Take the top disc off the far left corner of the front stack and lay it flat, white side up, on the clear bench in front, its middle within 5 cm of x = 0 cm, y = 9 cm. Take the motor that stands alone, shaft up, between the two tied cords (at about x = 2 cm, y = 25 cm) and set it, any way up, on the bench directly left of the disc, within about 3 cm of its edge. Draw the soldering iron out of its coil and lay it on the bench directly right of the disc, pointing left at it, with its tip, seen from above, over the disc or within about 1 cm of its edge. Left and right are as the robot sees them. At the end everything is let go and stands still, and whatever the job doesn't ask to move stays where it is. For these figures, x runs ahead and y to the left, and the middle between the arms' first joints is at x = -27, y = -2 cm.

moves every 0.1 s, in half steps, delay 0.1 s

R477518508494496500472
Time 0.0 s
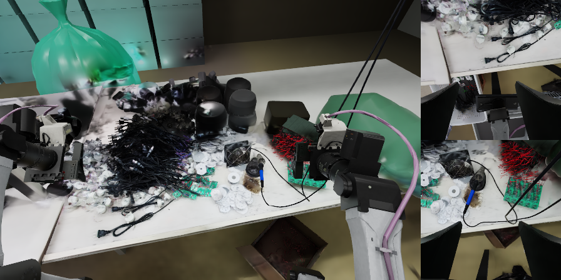C545 R568621347496553585600500505087 L391625337497588547600501504087

R454536515489494500472
R451540518486494500485
R454540521486498500500
R452542525484500498500
R444544525484498498500
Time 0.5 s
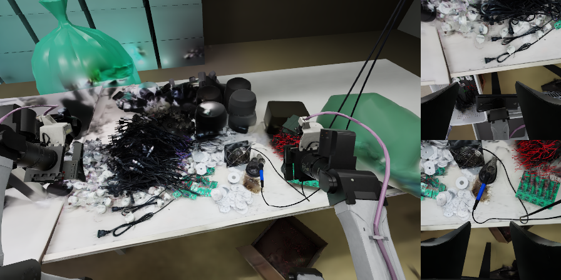C545 R556630349488562577599501514060 L391625337497588547600501504087

R464532520490502498500
R463532521490502498500
R455534525490500498500
R442544529487496498500
R460532521490498498500
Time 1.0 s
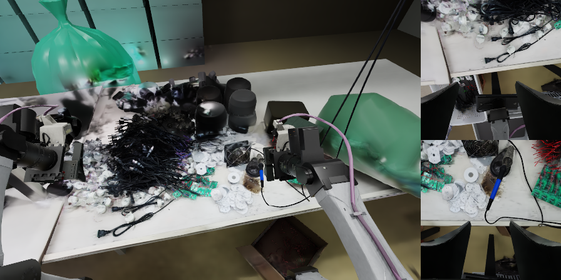C545 R545639353486571569598501519060 L391625337497588547600501504087

R457532521490500498500
R451534524490498498500
R438542531487496498500
R455524525493498498500
R452516528494498500500
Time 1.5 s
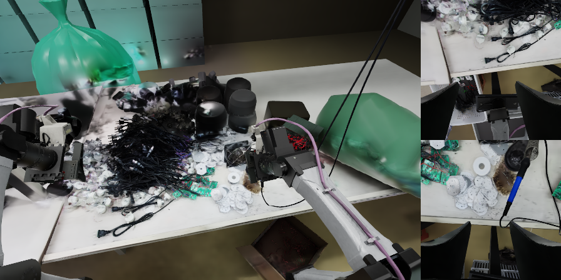C545 R534651356485580558597501524060 L391625337497588547600501504087

R444512534497496500500
R431520540494494500500
R448510535
R448508535499496501500
R441508539497496503500
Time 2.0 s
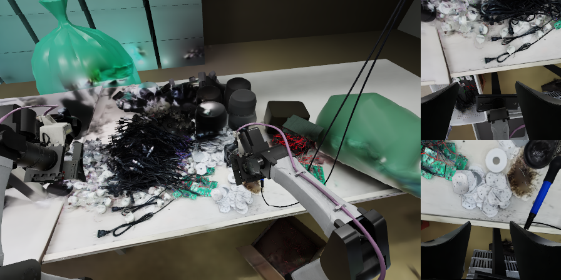C545 R525660358484586549596502528060 L391625337497588547600501504087

R428520543493494501500
R445516532494496500500
R447520528493494501500
R444524528490492501500
R434536532486490500500
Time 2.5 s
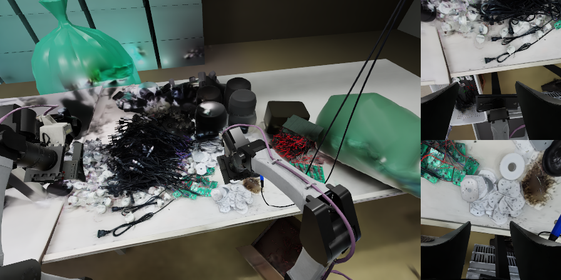C545 R514668363485590540595502532060 L391625337497588546600501504087

R447528522489492500500
R448532521489494497500
R451530521492496494500
R450536522493496493500
R460538516492498491500
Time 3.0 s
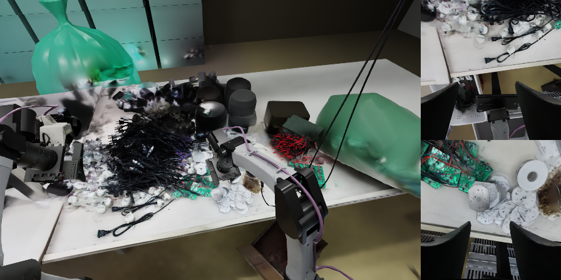C545 R506679365488595527593501537060 L391625337497588546600501504087

R471520519497500494500
R478512521500502494500
R482508519500502494500
R482510519500500494500
R485512517502500496500
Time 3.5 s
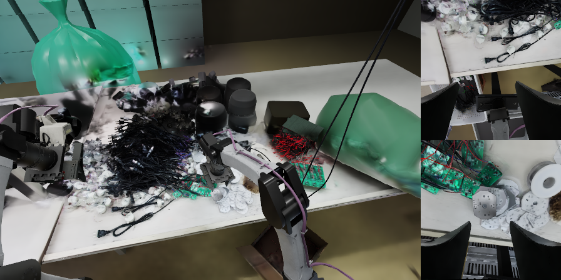C545 R503685365494598521593498537060 L391625337497588546600501504087

R485510517503500494500
R485506517503500494500
R484508515502500496500
R487506515
R488502514
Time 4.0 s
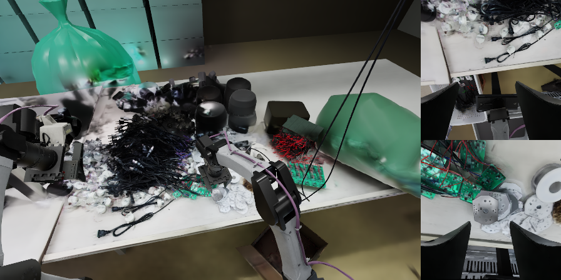C545 R502689366497598519592496538060 L391625337497588546600501504087

R490494515
R490492515
R488492517
R488492517
R491494511
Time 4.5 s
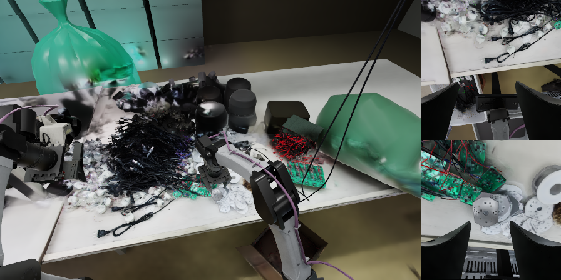C545 R501688367497598520593495538060 L391625337497589546600501504087

R496498504
hold
hold
hold
R497510500497500494500
R494520497496500490500
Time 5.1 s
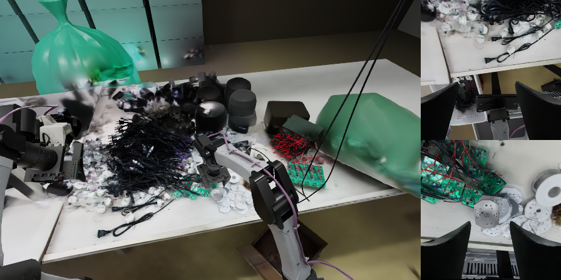C545 R501688367498598520593494537060 L391625337497589546600501504087

R493530496495500489500
R496534493493500487500
R499520496496500493500
R501516499497500494500
R503514497499500496500
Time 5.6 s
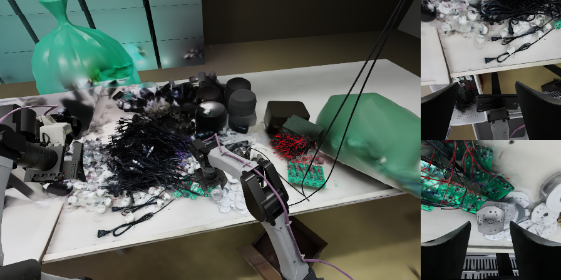C545 R499694366504599516592490539060 L391625337497589546600501504087

R503514497
R503516494496500496500
R506520495494500497500
R504518496494500497500
R506514492494500497500
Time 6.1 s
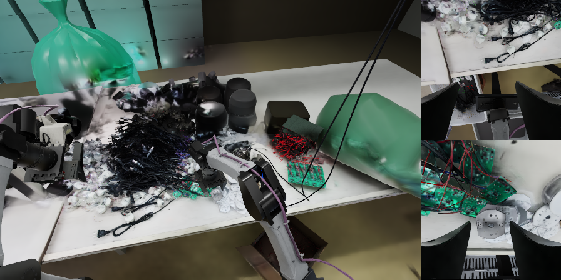C545 R499697366507599515591488539060 L391625337497589546600501504087

R507512490494500497500
R506508492
R504508493
R504508493496500498488
R504508493496500498488
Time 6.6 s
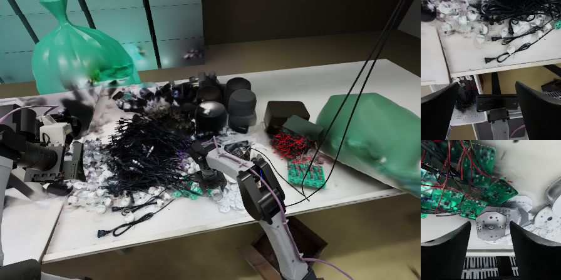C545 R500697366507599514591488539055 L391625337497589546600501504087

R504508493496500498493
R503508494
R503508494
R503508494
R503506494497500500484
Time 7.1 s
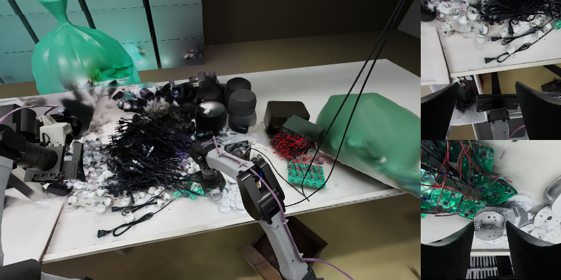C545 R500698366508599514591488539048 L391625337497589546600501504087

R503506494497500500484
R503508494497500500488
R503506494497500500488
R503506494497500500489
R503506494
R503506494
R504506493
R504506493
R504506493
R503506492
R503506492
R503506492
R504506493
R504506493
R503506492
R503506492
R503506492
R500482500501500501490
R497458506508500506490
R465436500514496512490
R438416492519492518490
R414418482519488520490
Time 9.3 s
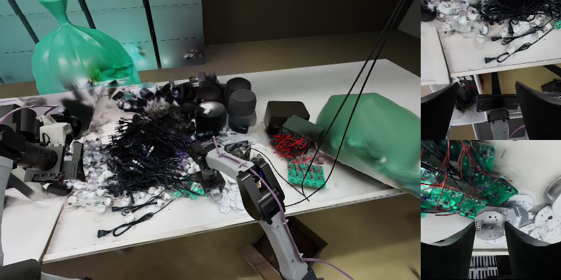C545 R498697364507599514591488540044 L391625337497589546600501504087

R402422474521488522490
R403430476519488523490
R404434480519490523490
R404436483518490525490
R402436483518490525490
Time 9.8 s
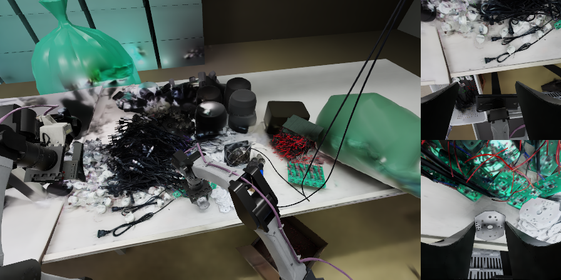C545 R483696353501599514586492550044 L391625337497589546600501504087

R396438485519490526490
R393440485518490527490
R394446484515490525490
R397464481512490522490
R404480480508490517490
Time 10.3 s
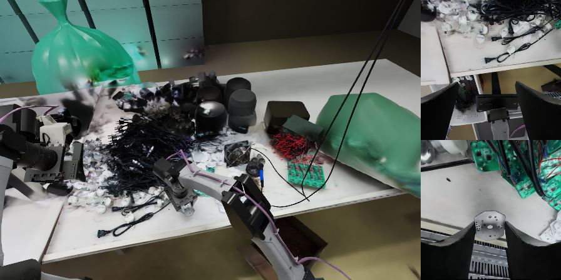C545 R466693346491598518582497557044 L391625337497589546600501504087

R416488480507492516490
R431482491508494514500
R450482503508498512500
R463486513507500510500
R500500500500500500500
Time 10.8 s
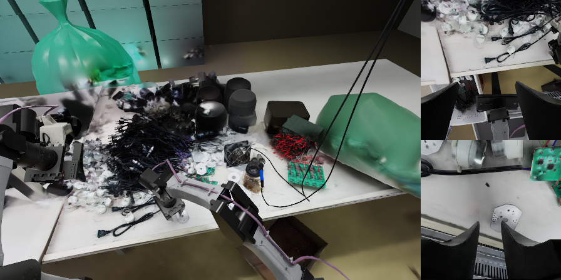C545 R459699340490598514579499561033 L391625337497589546600501504087

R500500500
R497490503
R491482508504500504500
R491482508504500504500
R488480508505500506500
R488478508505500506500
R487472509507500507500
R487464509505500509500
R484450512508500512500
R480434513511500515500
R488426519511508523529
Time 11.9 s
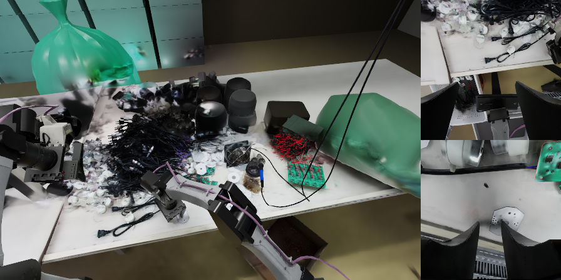C545 R460701339492599513579498562033 L391625337497589546600501504087

R496418528510514529529
R506408536510522537517
R514402547511528541500
R516412543513528534500
R507426534512524527500
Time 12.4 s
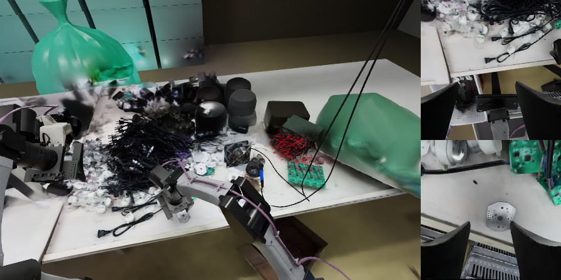C545 R464695343480596517585509552061 L391625337497589546600501504087

R496440523509516519500
R491452514508508512500
R487458515510506507500
R484462515511504503500
R483468514511502500500
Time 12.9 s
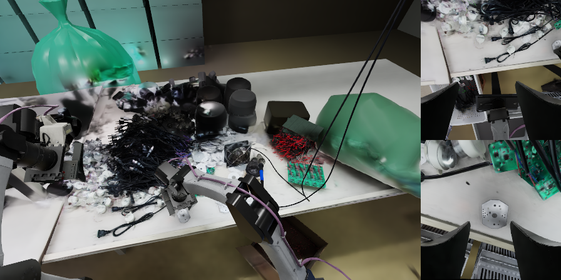C545 R465694343479596518588511547061 L391625337497589546600501504087

R481466521513502502500
R478468521513502505500
R481468521511502506500
R481466521511502506500
R481466521511502506500
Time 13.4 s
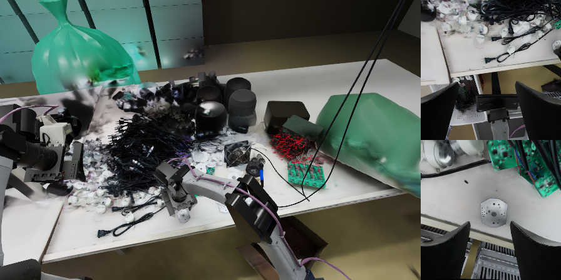C545 R465694343480596518588509547061 L391625337497589546600501504087

R481466521511502506500
R485472517510502505500
R493482510506502503500
R496488504
R497490503
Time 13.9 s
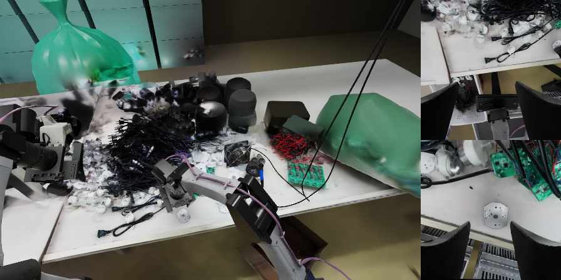C545 R463691346479595522588509546061 L391625337497589546600501504087

R499492501
R499492501
R500494500
R500494500
R500494500
R500494500
R500494500
R500496500
R500496500
R500496500
R500496500
R500496500
R501506499500500494500
R503516500500500492500
R501518501500500492500
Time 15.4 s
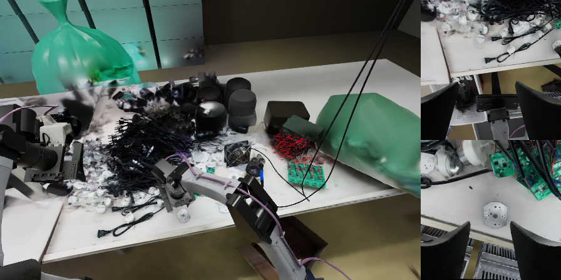C545 R463691346480595522588508546061 L391625337497589546600501504087

R501528501499498490500
R504536499496500487500
R506546500495500486500
R504548499496500487500
R506550497496500487500
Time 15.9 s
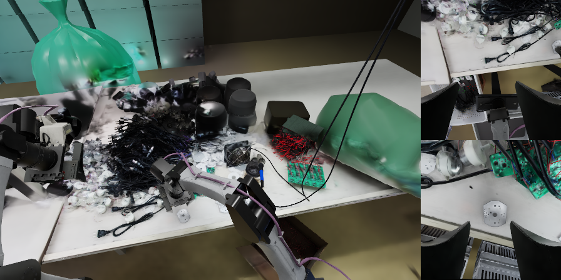C545 R463690346482596522589506546061 L391625337497589546600501504087

R506548497496500487500
R506546497495500489500
R506546497495500489500
R506542497496500490500
R504538499497500491500
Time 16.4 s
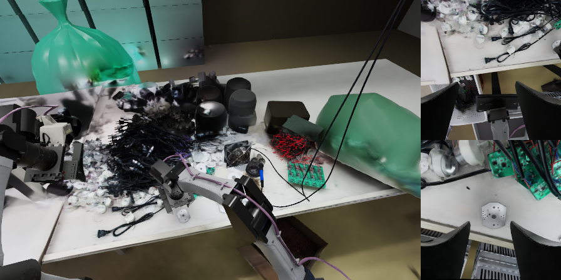C545 R463692346484596522589504546061 L391625337497589546600501504087

R504538499497500491500
R504536499497500491500
R504536499497498491500
R504532499496498493500
R501518499
R500506500
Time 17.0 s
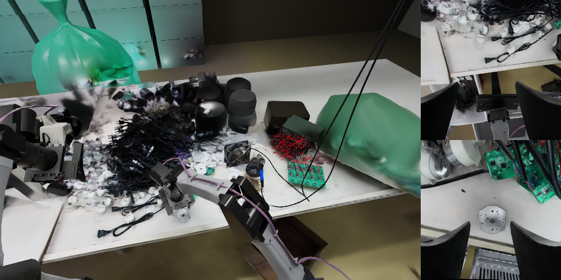C545 R464697345488597520589502546061 L391625337497589546600501504087

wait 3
R504504499
R507508496500500497500
R510516493
R510522493499500493500
R512526492497500494500
R516528488496500493500
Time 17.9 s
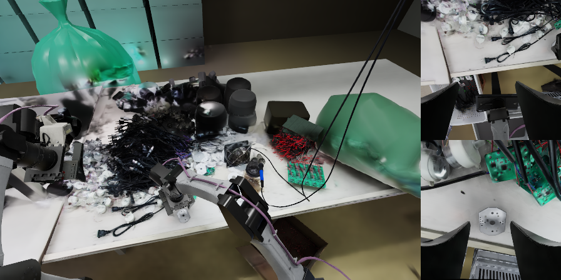C545 R464698346488597521589501546061 L391625337497589546600501504087

R520528487495500491500
R522532485495500491500
R523532484493500490500
R522530485495500491500
R519526488495500491500
R519524488496500493486
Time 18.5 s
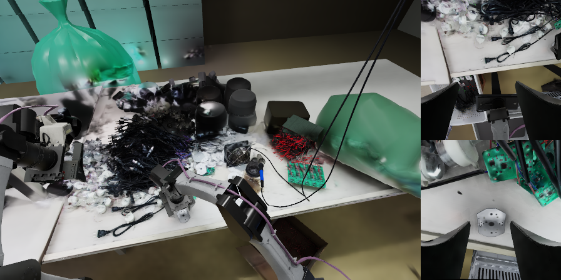C545 R465699345490597520589500546061 L391625337497589546600501504087

R516522488496500493486
R516520488496500493492
R513516491
R510512493
R506508497
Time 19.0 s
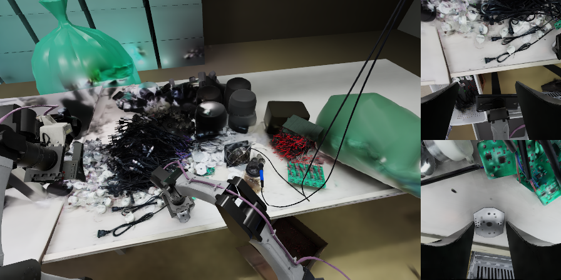C545 R466701344492598519589498546048 L391625337497589546600501504087

R503506497499500499484
R503506497499500499484
R504506499499502499488
R504506499499502499489
R504506499499502499489
R504504499
R504504499
R504504499
R504504499
R504504499
R504504499
R504504499
R503504497
R503504497
R503504497
R503504497
R503504497
R504504499
R499486501501500501490
R496466504503500506490
R482454501505496509490
R463442499508490512490
R448442494507484513490
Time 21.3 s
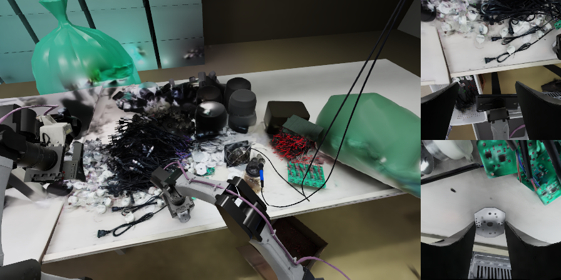C545 R467701343493598518588498547044 L391625337497589546600501504087

R432442492507480516490
R426448500509480519490
R445468500505484514490
R459482500501488510490
R465484503500492508490
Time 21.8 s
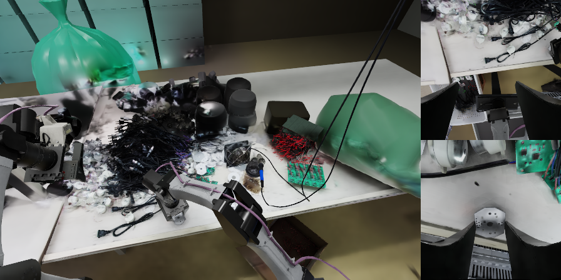C545 R461700340492598518584497554044 L391625337497589546600501504087

R463480504501492510490
R463472504502494511490
R467476503502494511490
R470482503501494510490
R472488502500494508490
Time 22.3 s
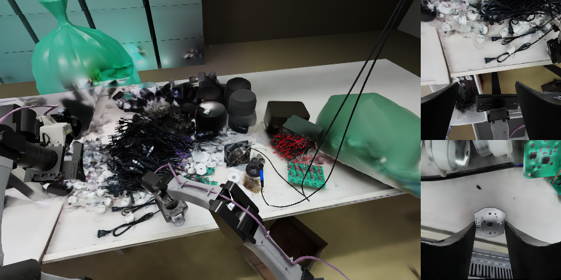C545 R461701340493598517584497555044 L391625337497589546600501504087

R472486502500494508490
R473486501500494508490
R474486502500496508490
R474486502500496508490
R474486502500496508490
R473486501500494508490
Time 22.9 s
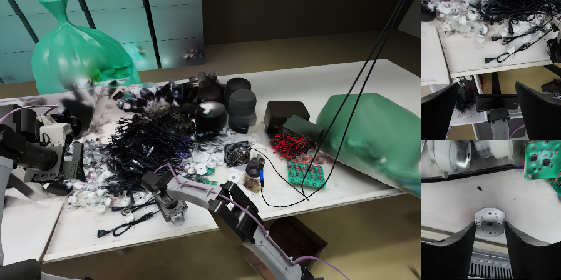C545 R460701340492598517584497555044 L391625337497589546600501504087

R480486499501496507490
R484488498501496507490
R490488501
R490488504
R493488504
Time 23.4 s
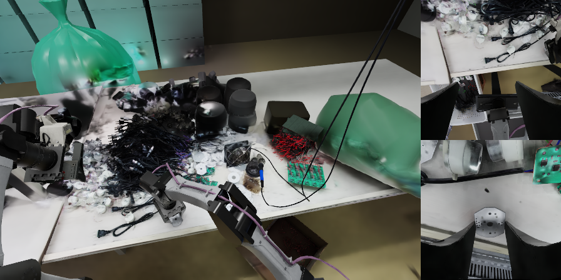C545 R458701340491598516582498557044 L391625337497589546600501504087

R493488504
R494488505
R497488503
R497488503
R498490504
R498490504
R500490503
R500490503
R500490503
R500490503
R499490501
R499492501
R499492501
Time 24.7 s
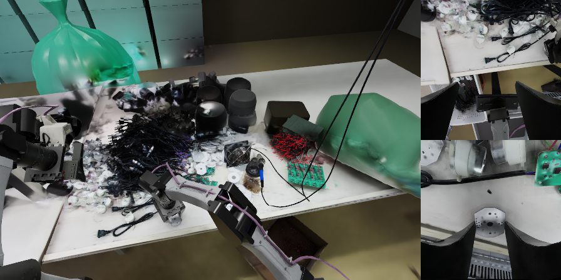C545 R457700340489598517582500557044 L391625337497589546600501504087

R500496500
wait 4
R503508500500500497490
R504514499499500496490
R504512499499500496519
R503512500499500496519
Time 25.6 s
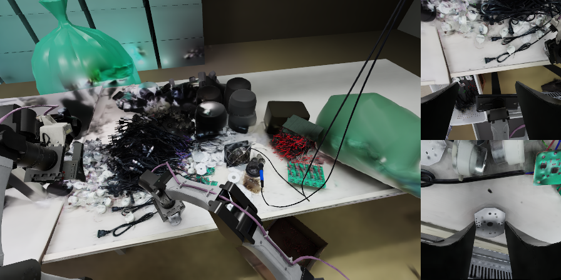C545 R457700340488598517582500557048 L391625337497589546600501504087

R503512500499500496514
R503512500
R506514497
R506516497
R503498500500500500500
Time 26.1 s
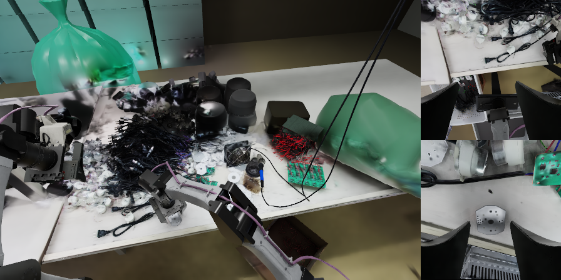C545 R457699340488598517582500557062 L391625337497589546600501504087

R497482503503500503500
R498454507504506504500
R498424510505510506500
R495412515507514507500
R510408526511516509480
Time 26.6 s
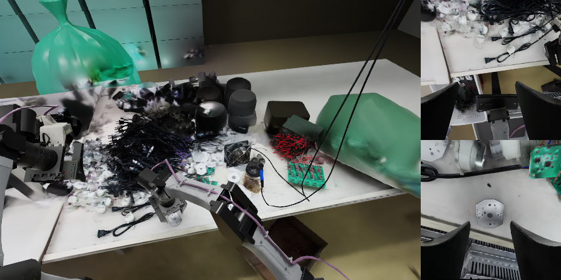C545 R457693340489598517583500555062 L391625337497589546600501504087

R531414534511520509480
R551418537511522506488
R547442533508520503500
R561466527506518500500
R576486525502516496500
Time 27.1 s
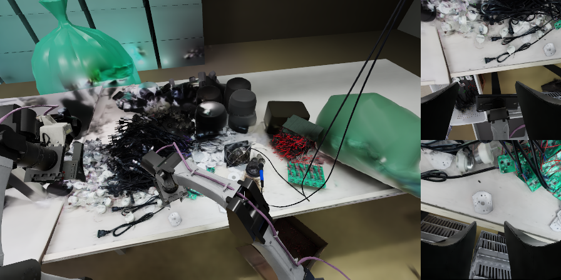C545 R462677346485596524588502548042 L391625337497589546600501504087

R590488531503518497500
R567486530504514499500
R568480529506512500500
R573484528507512499500
R585484530506512497500
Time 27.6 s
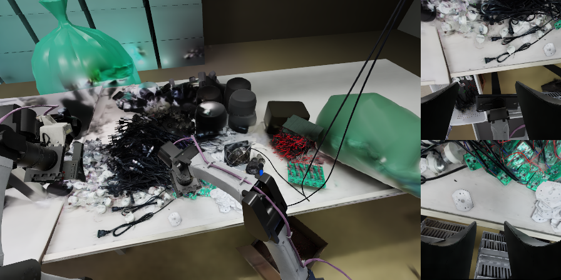C545 R475674351487595527592502539042 L391625337497589546600501504087

R568486526504510499500
R570486528504510499500
R574488526504510499500
R585488530504512496500
R567490522504508499500
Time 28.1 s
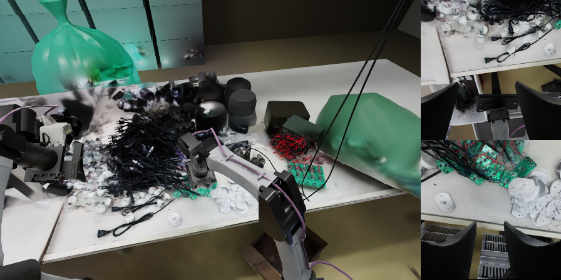C545 R490670358489595530595502530042 L391625337497589546600501504087

R566488521504508499500 L510522502500498500461
R573490522503508497500 L520544503499496499461
R585486530503512497500 L528560501497492500478
R569492521503510497500 L521542496497492500500
R565492516501508499500 L521544496499488501500
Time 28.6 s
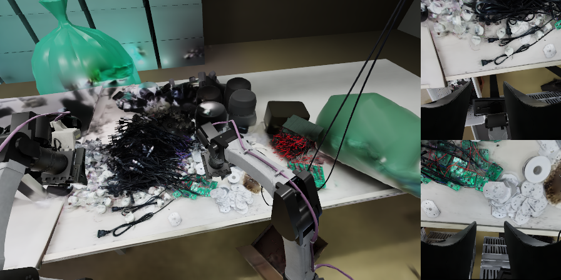C545 R503665365491593535597501522042 L395634338498590544600500504049

R570494516501508499500 L524556499501486501500
R581490522501510499500 L531572498497486500500
R567494516501508499500 L523554495497486500500
R565496513501508499500 L521554496497486500500
R569500515500508500500 L524560499500486500500
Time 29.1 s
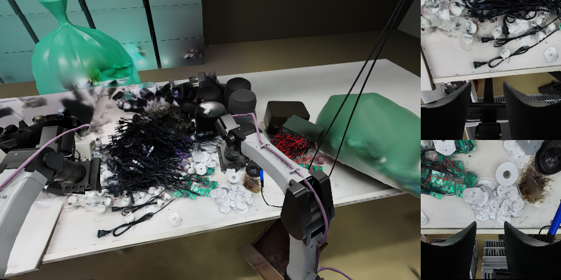C545 R515662370494592538599501515042 L401646340496590543600500509049

R580500521500510500500 L528572498499486501500
R565504516500508500500 L521556496499486501500
R559506513497508500500 L519556496499484501500
R559508513493512501500 L520562501500484500500
R570508519491516503500 L523576498499484501500
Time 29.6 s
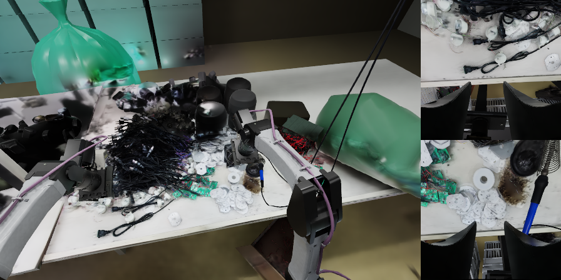C545 R529661375497592538600500507042 L406660340494590542599500515049

R555508517491514503500 L517558495497486500500
R547518521489516502500 L514560495496486501500
R545530518484516504500 L513566502499486501500
R547534521483518505500 L514574498494488503500
R545530518483518505500 L510568493493488501500
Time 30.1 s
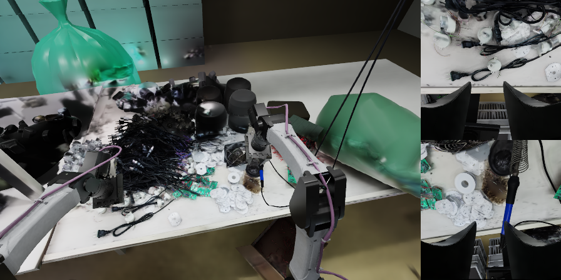C545 R542660379501594534600501495042 L410673341492591541598500520049

R528524515487514504500 L506546495496490501500
R518524513490512504500 L503538497497492503500
R515524510491510505500 L503536497497492503500
R518526508491510505500 L502538496497494503500
R517526506490510504500 L500534494497494503500
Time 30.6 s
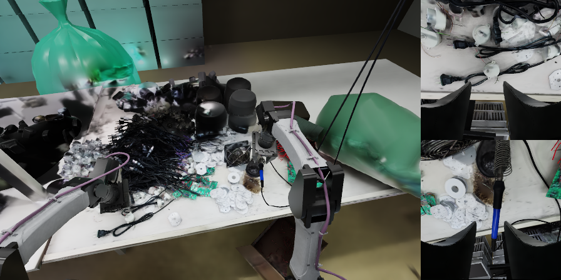C545 R547661381502595530599502488042 L412680341491591540597500524049

R514526506490510504500 L502528496497494503500
R511524506490508504500 L502526496497496503500
R513524505490508504500 L502528496497496503500
R514524506490508504500 L500528494497496503500
R510524505493508504500 L500524494497496503500
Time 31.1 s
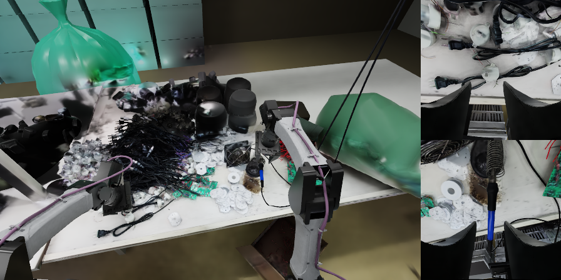C545 R549662382502596527599502485042 L412684341490591539597499525049

R506524503493506504500 L500516494
R501524501494504503500 L499512496
R501524501494504503500 L499510496
R501524501494504503500 L499510496
R501524501494504503500 L497510497
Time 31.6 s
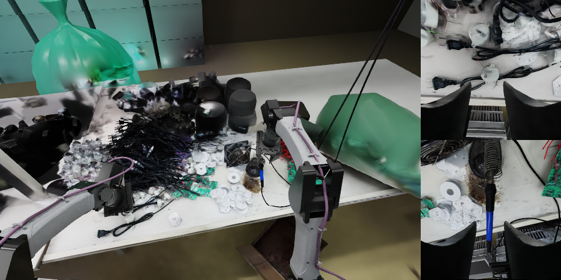C545 R550662382502596527599503484042 L413685341490592539597500526049

R501522501494504503500 L497508497
R501516501 L499504499
R500510500
hold
hold
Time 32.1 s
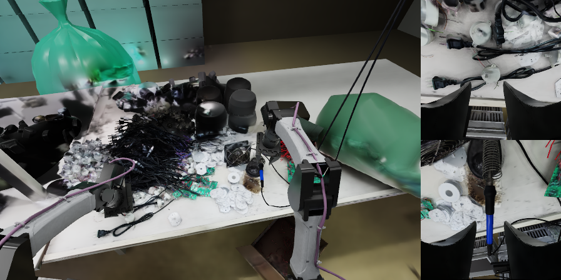C545 R550665383501597524598503482042 L412686340488592538596501527049

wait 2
L507518499
L513534499
L511546495
L503544494
L499536496
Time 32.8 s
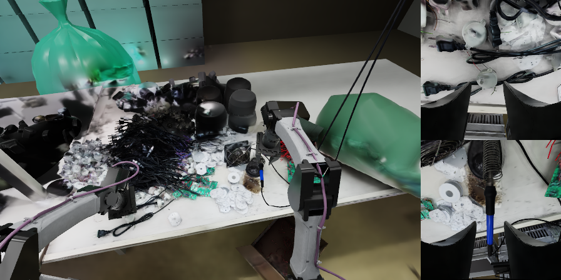C545 R550665382501597524598503482042 L414693341489591539596501526049

L497528497
L499520499
L499512499
L499506499
hold
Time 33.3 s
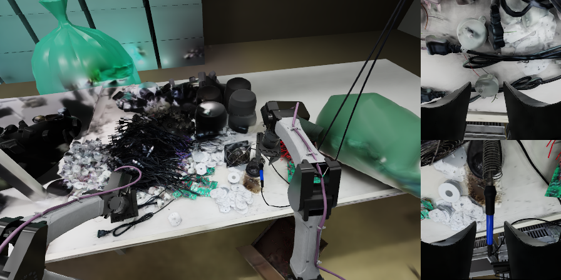C545 R550665382501597524598503482042 L414697340488592538596501527049

L500500500500500500472
L500500500500500500472
L500500500500500500484
L500500500500500500488
L500500500500500500488
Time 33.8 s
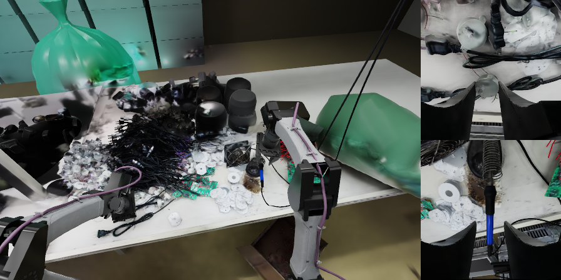C545 R550665382501597524598503482042 L414697340488592538596501527033

L500500500500500500488
L500492503
L501484504503500500490
L501470507507500499490
L501456510509500497490
L504436516516500496490
L505420526520500495490
L506430530520500495490
L506448530517500495490
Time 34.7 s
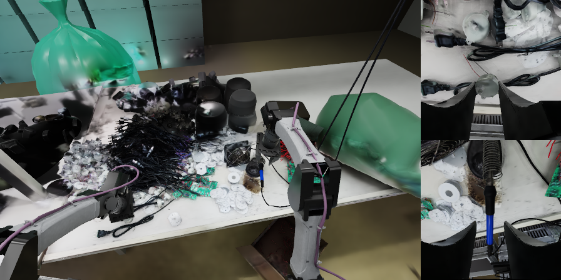C545 R550665382501597524598503482042 L414691340489590541596500527033

L504466521510500496490
L505468520509500497490
L505468520510500496490
L505470520510500496490
L504474516509500497490
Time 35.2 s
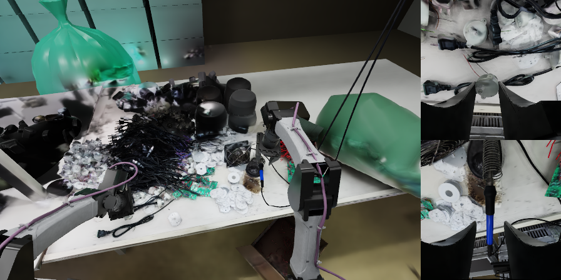C545 R550665382501597524598503482042 L414689341489590543596499527033

L502482511
L501492504
hold
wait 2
L531500495497510500490
L561500492494518500490
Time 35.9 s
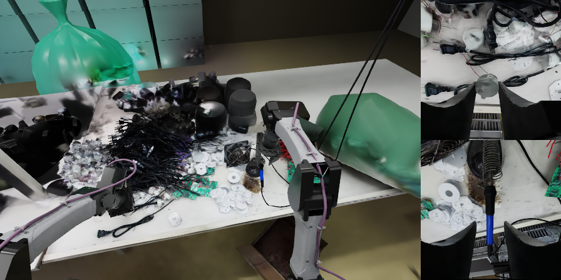C545 R550665382501597524598503482042 L415687342490589545597497526033

L562500494496518501490
L565504494494518503490
L570512490490520504490
L580512488491522505490
L581516490493524507490
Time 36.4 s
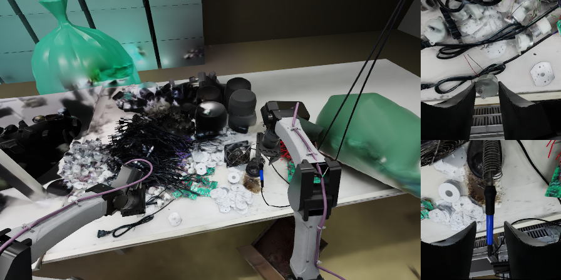C545 R550665382501597524598503482042 L432685340499590543600497509033

L573520490493522507490
L563524491491518508490
L537522493494512508490
L519532496496506507490
L504540499498500507490
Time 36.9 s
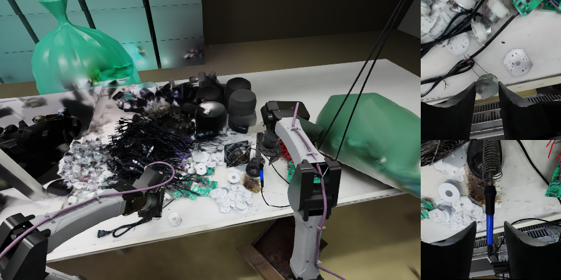C545 R550665382501597524598503482042 L444687338503592540600498495033

L501548501498500507490
L496550493497500508490
L489554485493500510490
L487550480493498510490
L486548483493498510490
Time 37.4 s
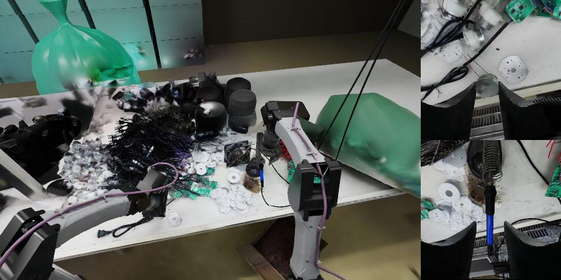C545 R550665382501597524598503482042 L446690340505591542600497495033

L486548483493500510490
L486552483493500510490
L484550480493500510490
L484544480493500510490
L485536481493500510490
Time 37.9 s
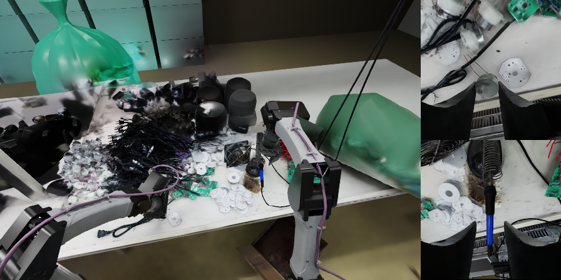C545 R550665382501597524598503482042 L446693340504591542600497496033

L486534483493500510490
L486534483494500508490
L486532483494500508490
L486526485494500508490
L492514491497500506490
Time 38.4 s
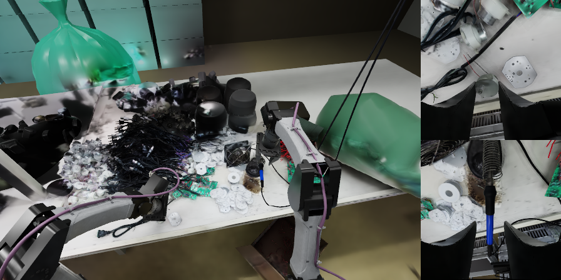C545 R550665382501597524598503482042 L445697338502592540600500496033

L496506496
L497504497
L499504499
L497504497
L497504497
L497502497
L497502497
L497504497
L499502499
L497502497
hold
R499522501494500500500 L499502499500500500522
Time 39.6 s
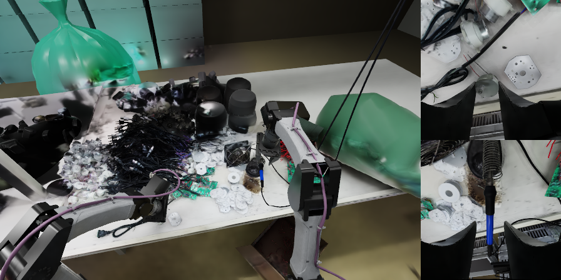C545 R550665382501597524598503482042 L445697338501592540600501495033

R496546501489502497500 L499502499500500500522
R496558501484500498500 L500492500500500500516
R497570500482500498500 L507476510506500497500
R497564497482500498500 L509462513507500496500
R497552497486500500500 L511448517510500493500
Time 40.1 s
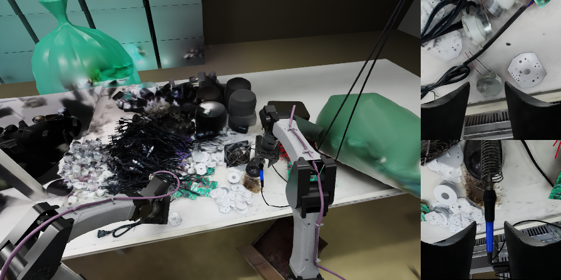C545 R550672382502598518598502481042 L443699336499593538600503496053

R497540497489500500500 L512418522512500492500
R496536498490500498500 L515390530514500492500
R496532498492500500500 L519390537517500489500
R496530498492500500500 L497396535517500489500
R496526498493500498500 L471404522513500493500
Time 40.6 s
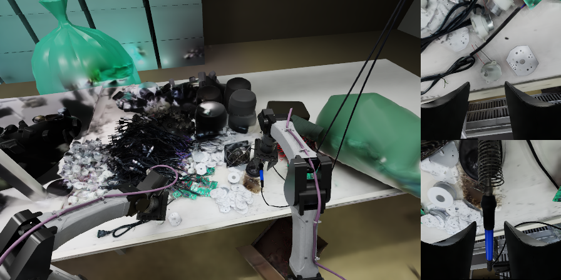C545 R550675382502599515598501481042 L443687336499592539600502496053

R496526498494500500500 L454402518511500495500
R499524499494500500500 L472416523514502492500
R497524497493500498500 L467426520514504492500
R496520498494500500500 L456434511510506493500
R496520498494500500500 L445436508510506493500
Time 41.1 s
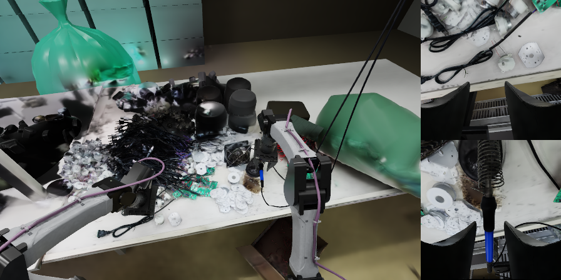C545 R550676382502599514598501481042 L432677336497592540600504498053

R499518499 L454440507512506492500
R499510499 L477452508509508492500
R500504500 L481460504506508495500
L481464504506508495500
L479458506507506493500
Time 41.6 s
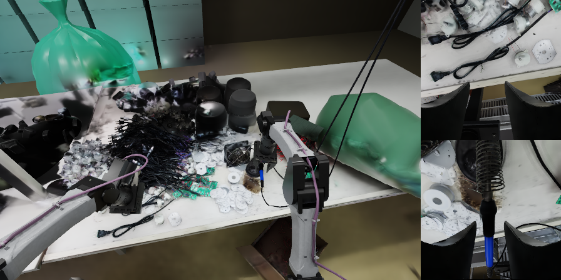C545 R550678382502599512598500480042 L425673335498591541600503497053

L483458508510504493500
L486460508510504493500
L488462508509504495500
L487462507507504493500
L488462508507504493500
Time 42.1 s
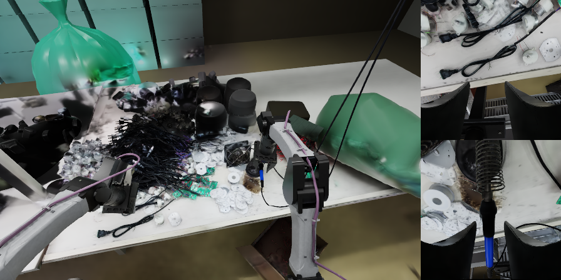C545 R550678382502599512598500480042 L420671335498591540600504497053

L493460510510504493500
R500500500500500500460 L498460513510504493500
R500500500500498500460 L502462514512504492500
R500500500500500500480 L502464514510504493500
R500500500500500500482 L505464514510504493500
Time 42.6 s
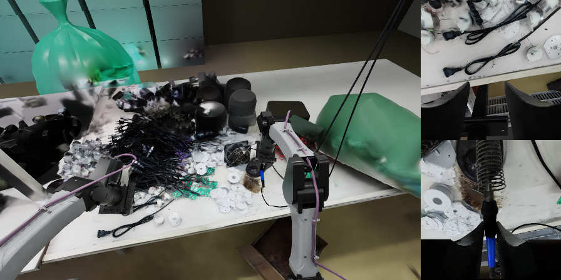C545 R550678382502599512598500480019 L418671334498592540600504497053

R500500500500500500482 L505462514513502493500
R500500500500500500482 L504468513511502495500
L501480507506502497500
L501492504
hold
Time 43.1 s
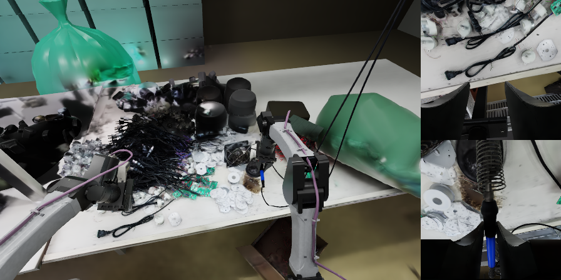C545 R550678382502599512598500480019 L419666336501589545600501495053

hold
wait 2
R496494481
R493488463
R488480437
R483470420
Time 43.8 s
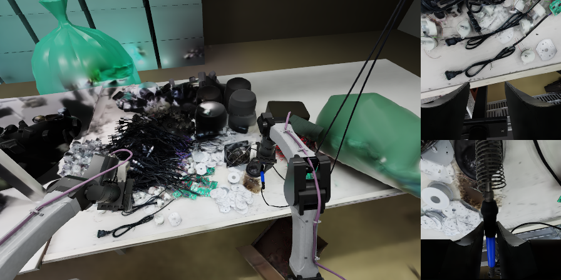C545 R550679378502599512598500480019 L419666336501589545600501495053

R479460410
R479452416
R482454432507500499490
R475460447511490500490
R466466452513480499490
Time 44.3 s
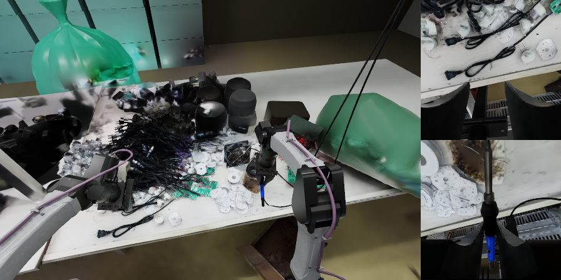C545 R545675361502600508598499482019 L419666336501590544600501495053

R456476462516466499490
R451480472518456499490
R451486480518450499490
R453488479516448499490
R451488480516446499490
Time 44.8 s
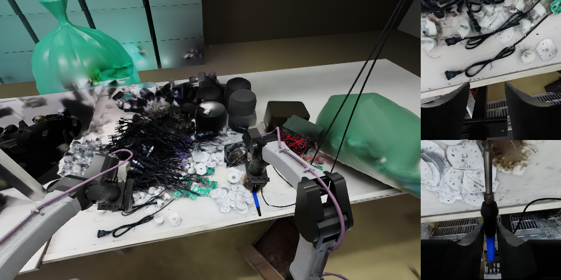C545 R535676355499599514600500508019 L419666336501590544600501495053

R451486480517446501490
R450486481517446503490
R448486480517446503490
R448488480515444505490
R447488478515444508490
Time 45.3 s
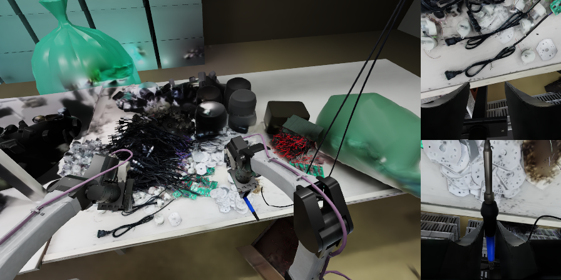C545 R524679351493598519591498540019 L419666336501590544600501495053

R447488481515444508490
R447488481514444509490
R447488481514444509490
R447490481512444510490
R444490481514442512490
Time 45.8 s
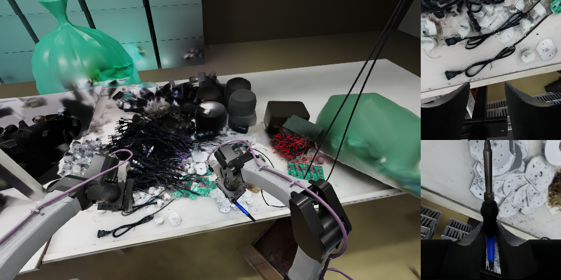C545 R513682348484597520573498568019 L419666336501590544600501495053

R438492481512442513490
R437496480512442513490
R436498481509442513490
R440504480508442512490
R440512480505442511490
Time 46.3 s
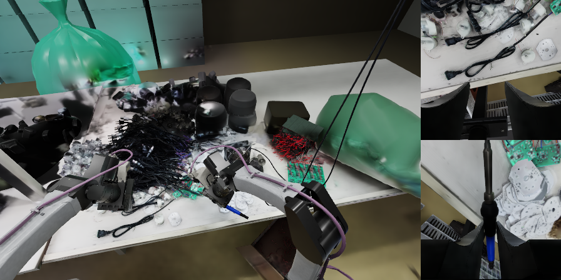C545 R502684345470594518546497589019 L419666336501590544600501495053

R440520480504442510490
R441524478502442511490
R441520478504442513490
R441516481504440513490
R450520481501450510490
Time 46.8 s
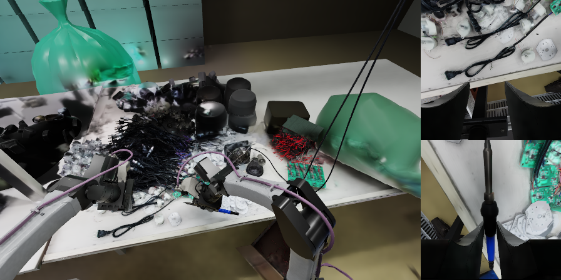C545 R491690342462592508514498599019 L419666336501590544600501495053

R455522487501458510490
R463504496502472511490
R475500499503482509490
R479500501501488507490
R482506501500492506490
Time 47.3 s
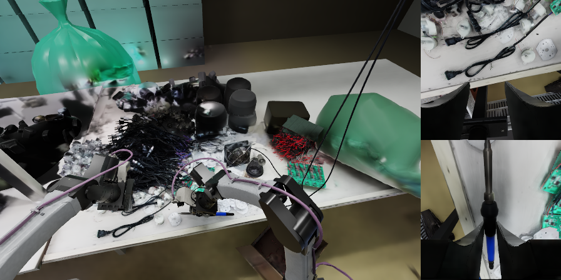C545 R488696340461592500499500600019 L419666336501590544600501495053

R483508499500494506490
R483502499501494507490
R486502497500494506490
R490508493498494504490
R492512491497494503490
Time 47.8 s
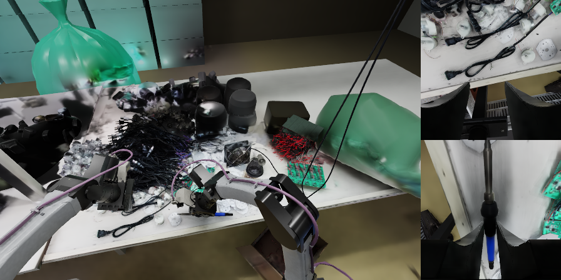C545 R488698341460592500498500600019 L419666336501590544600501495053

R492508491497494503490
R493504490497494503490
R492502491498494504490
R492500491498496504490
R492500491
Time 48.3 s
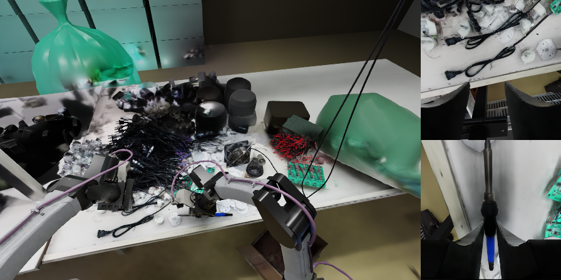C545 R488699341461592499498500600019 L419666336501590544600501495053

R492500491
R493498493
R495498491
R496498496
hold
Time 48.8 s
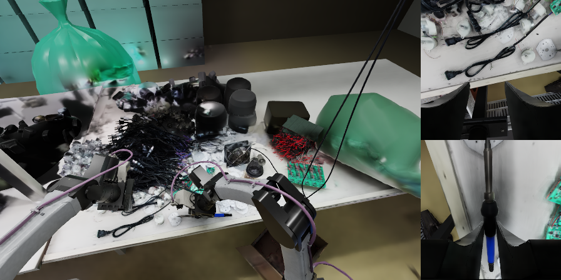C545 R487700340460591498496501600019 L419666336501590544600501495053

hold
hold
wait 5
R501498501501500499516
R501498501501500499516
R501498501501500499514
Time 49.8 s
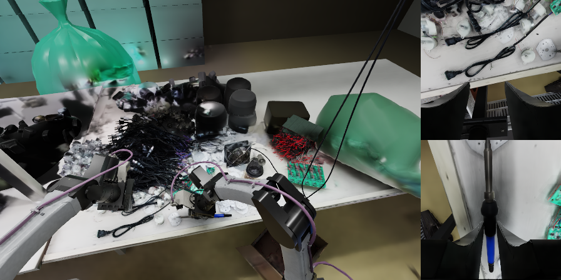C545 R486700339459591497496501600033 L419666336501590544600501495053

hold
hold
hold
R500492503503500500514
R500488503503500500514
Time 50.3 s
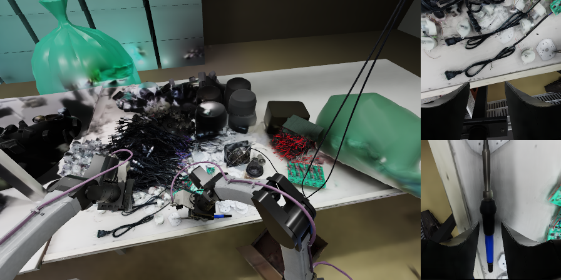C545 R486700339459591497496501600039 L419666336501590544600501495053

R498478504504500502520
R497466508506500503513
R494446508507500507508
R488430508505500511500
R487414509505502514500
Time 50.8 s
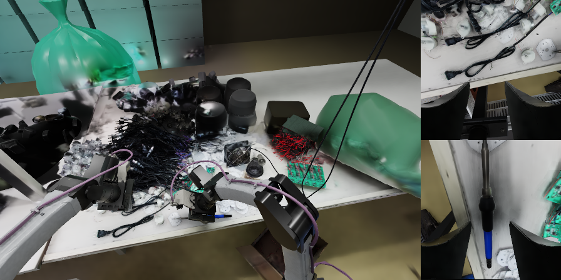C545 R488697339460592498495500600059 L419666336501590544600501495053

R484400518504502519500
R487386521502502520500
R486378524499500523500
R488386525501500521500
R488396522501500521500
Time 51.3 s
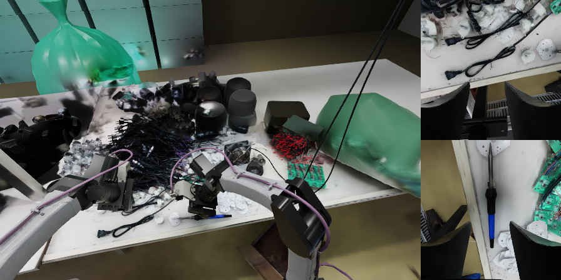C545 R487680340455589496496502600059 L419666336501590544600501495053

R490426515502500517500
R491450514504500513500
R494466511504500510500
R495470513504500507500
R495470513504500507500
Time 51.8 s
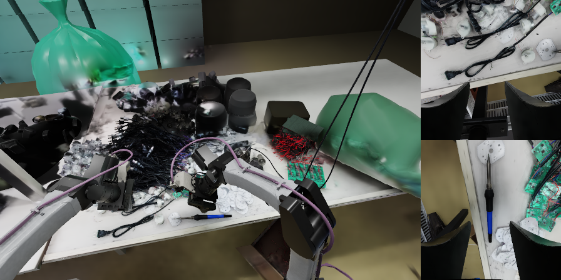C545 R486674340451587495495503600059 L419666336501590544600501495053

R495470513505500509500
R497476511504500507500
R498482507
R498490504
hold
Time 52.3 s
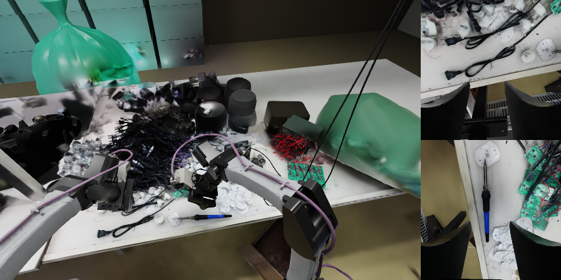C545 R486671342448586497495501600059 L419666336501590544600501495053

hold
hold
hold
hold
hold
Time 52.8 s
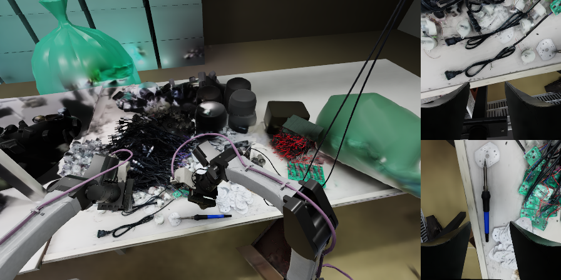C545 R486671342448585497495501600059 L419666336501590544600501495053

hold
hold
hold
hold
hold
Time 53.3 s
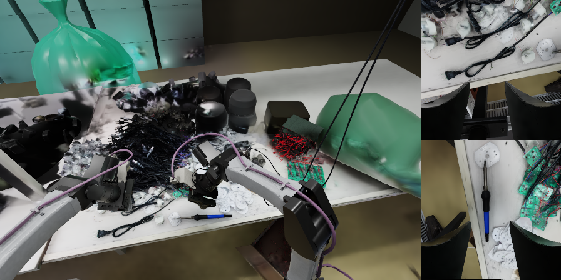C545 R486671342448585497495501600059 L419666336501590544600501495053

hold
hold
hold
hold
hold
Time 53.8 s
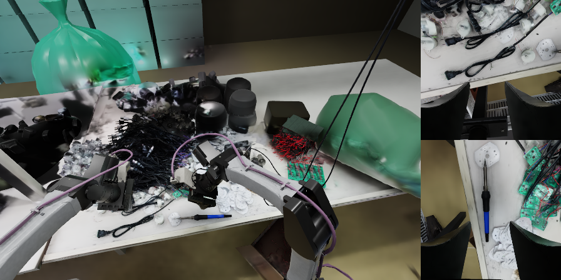C545 R486671342448585497495501600059 L419666336501590544600501495053

done
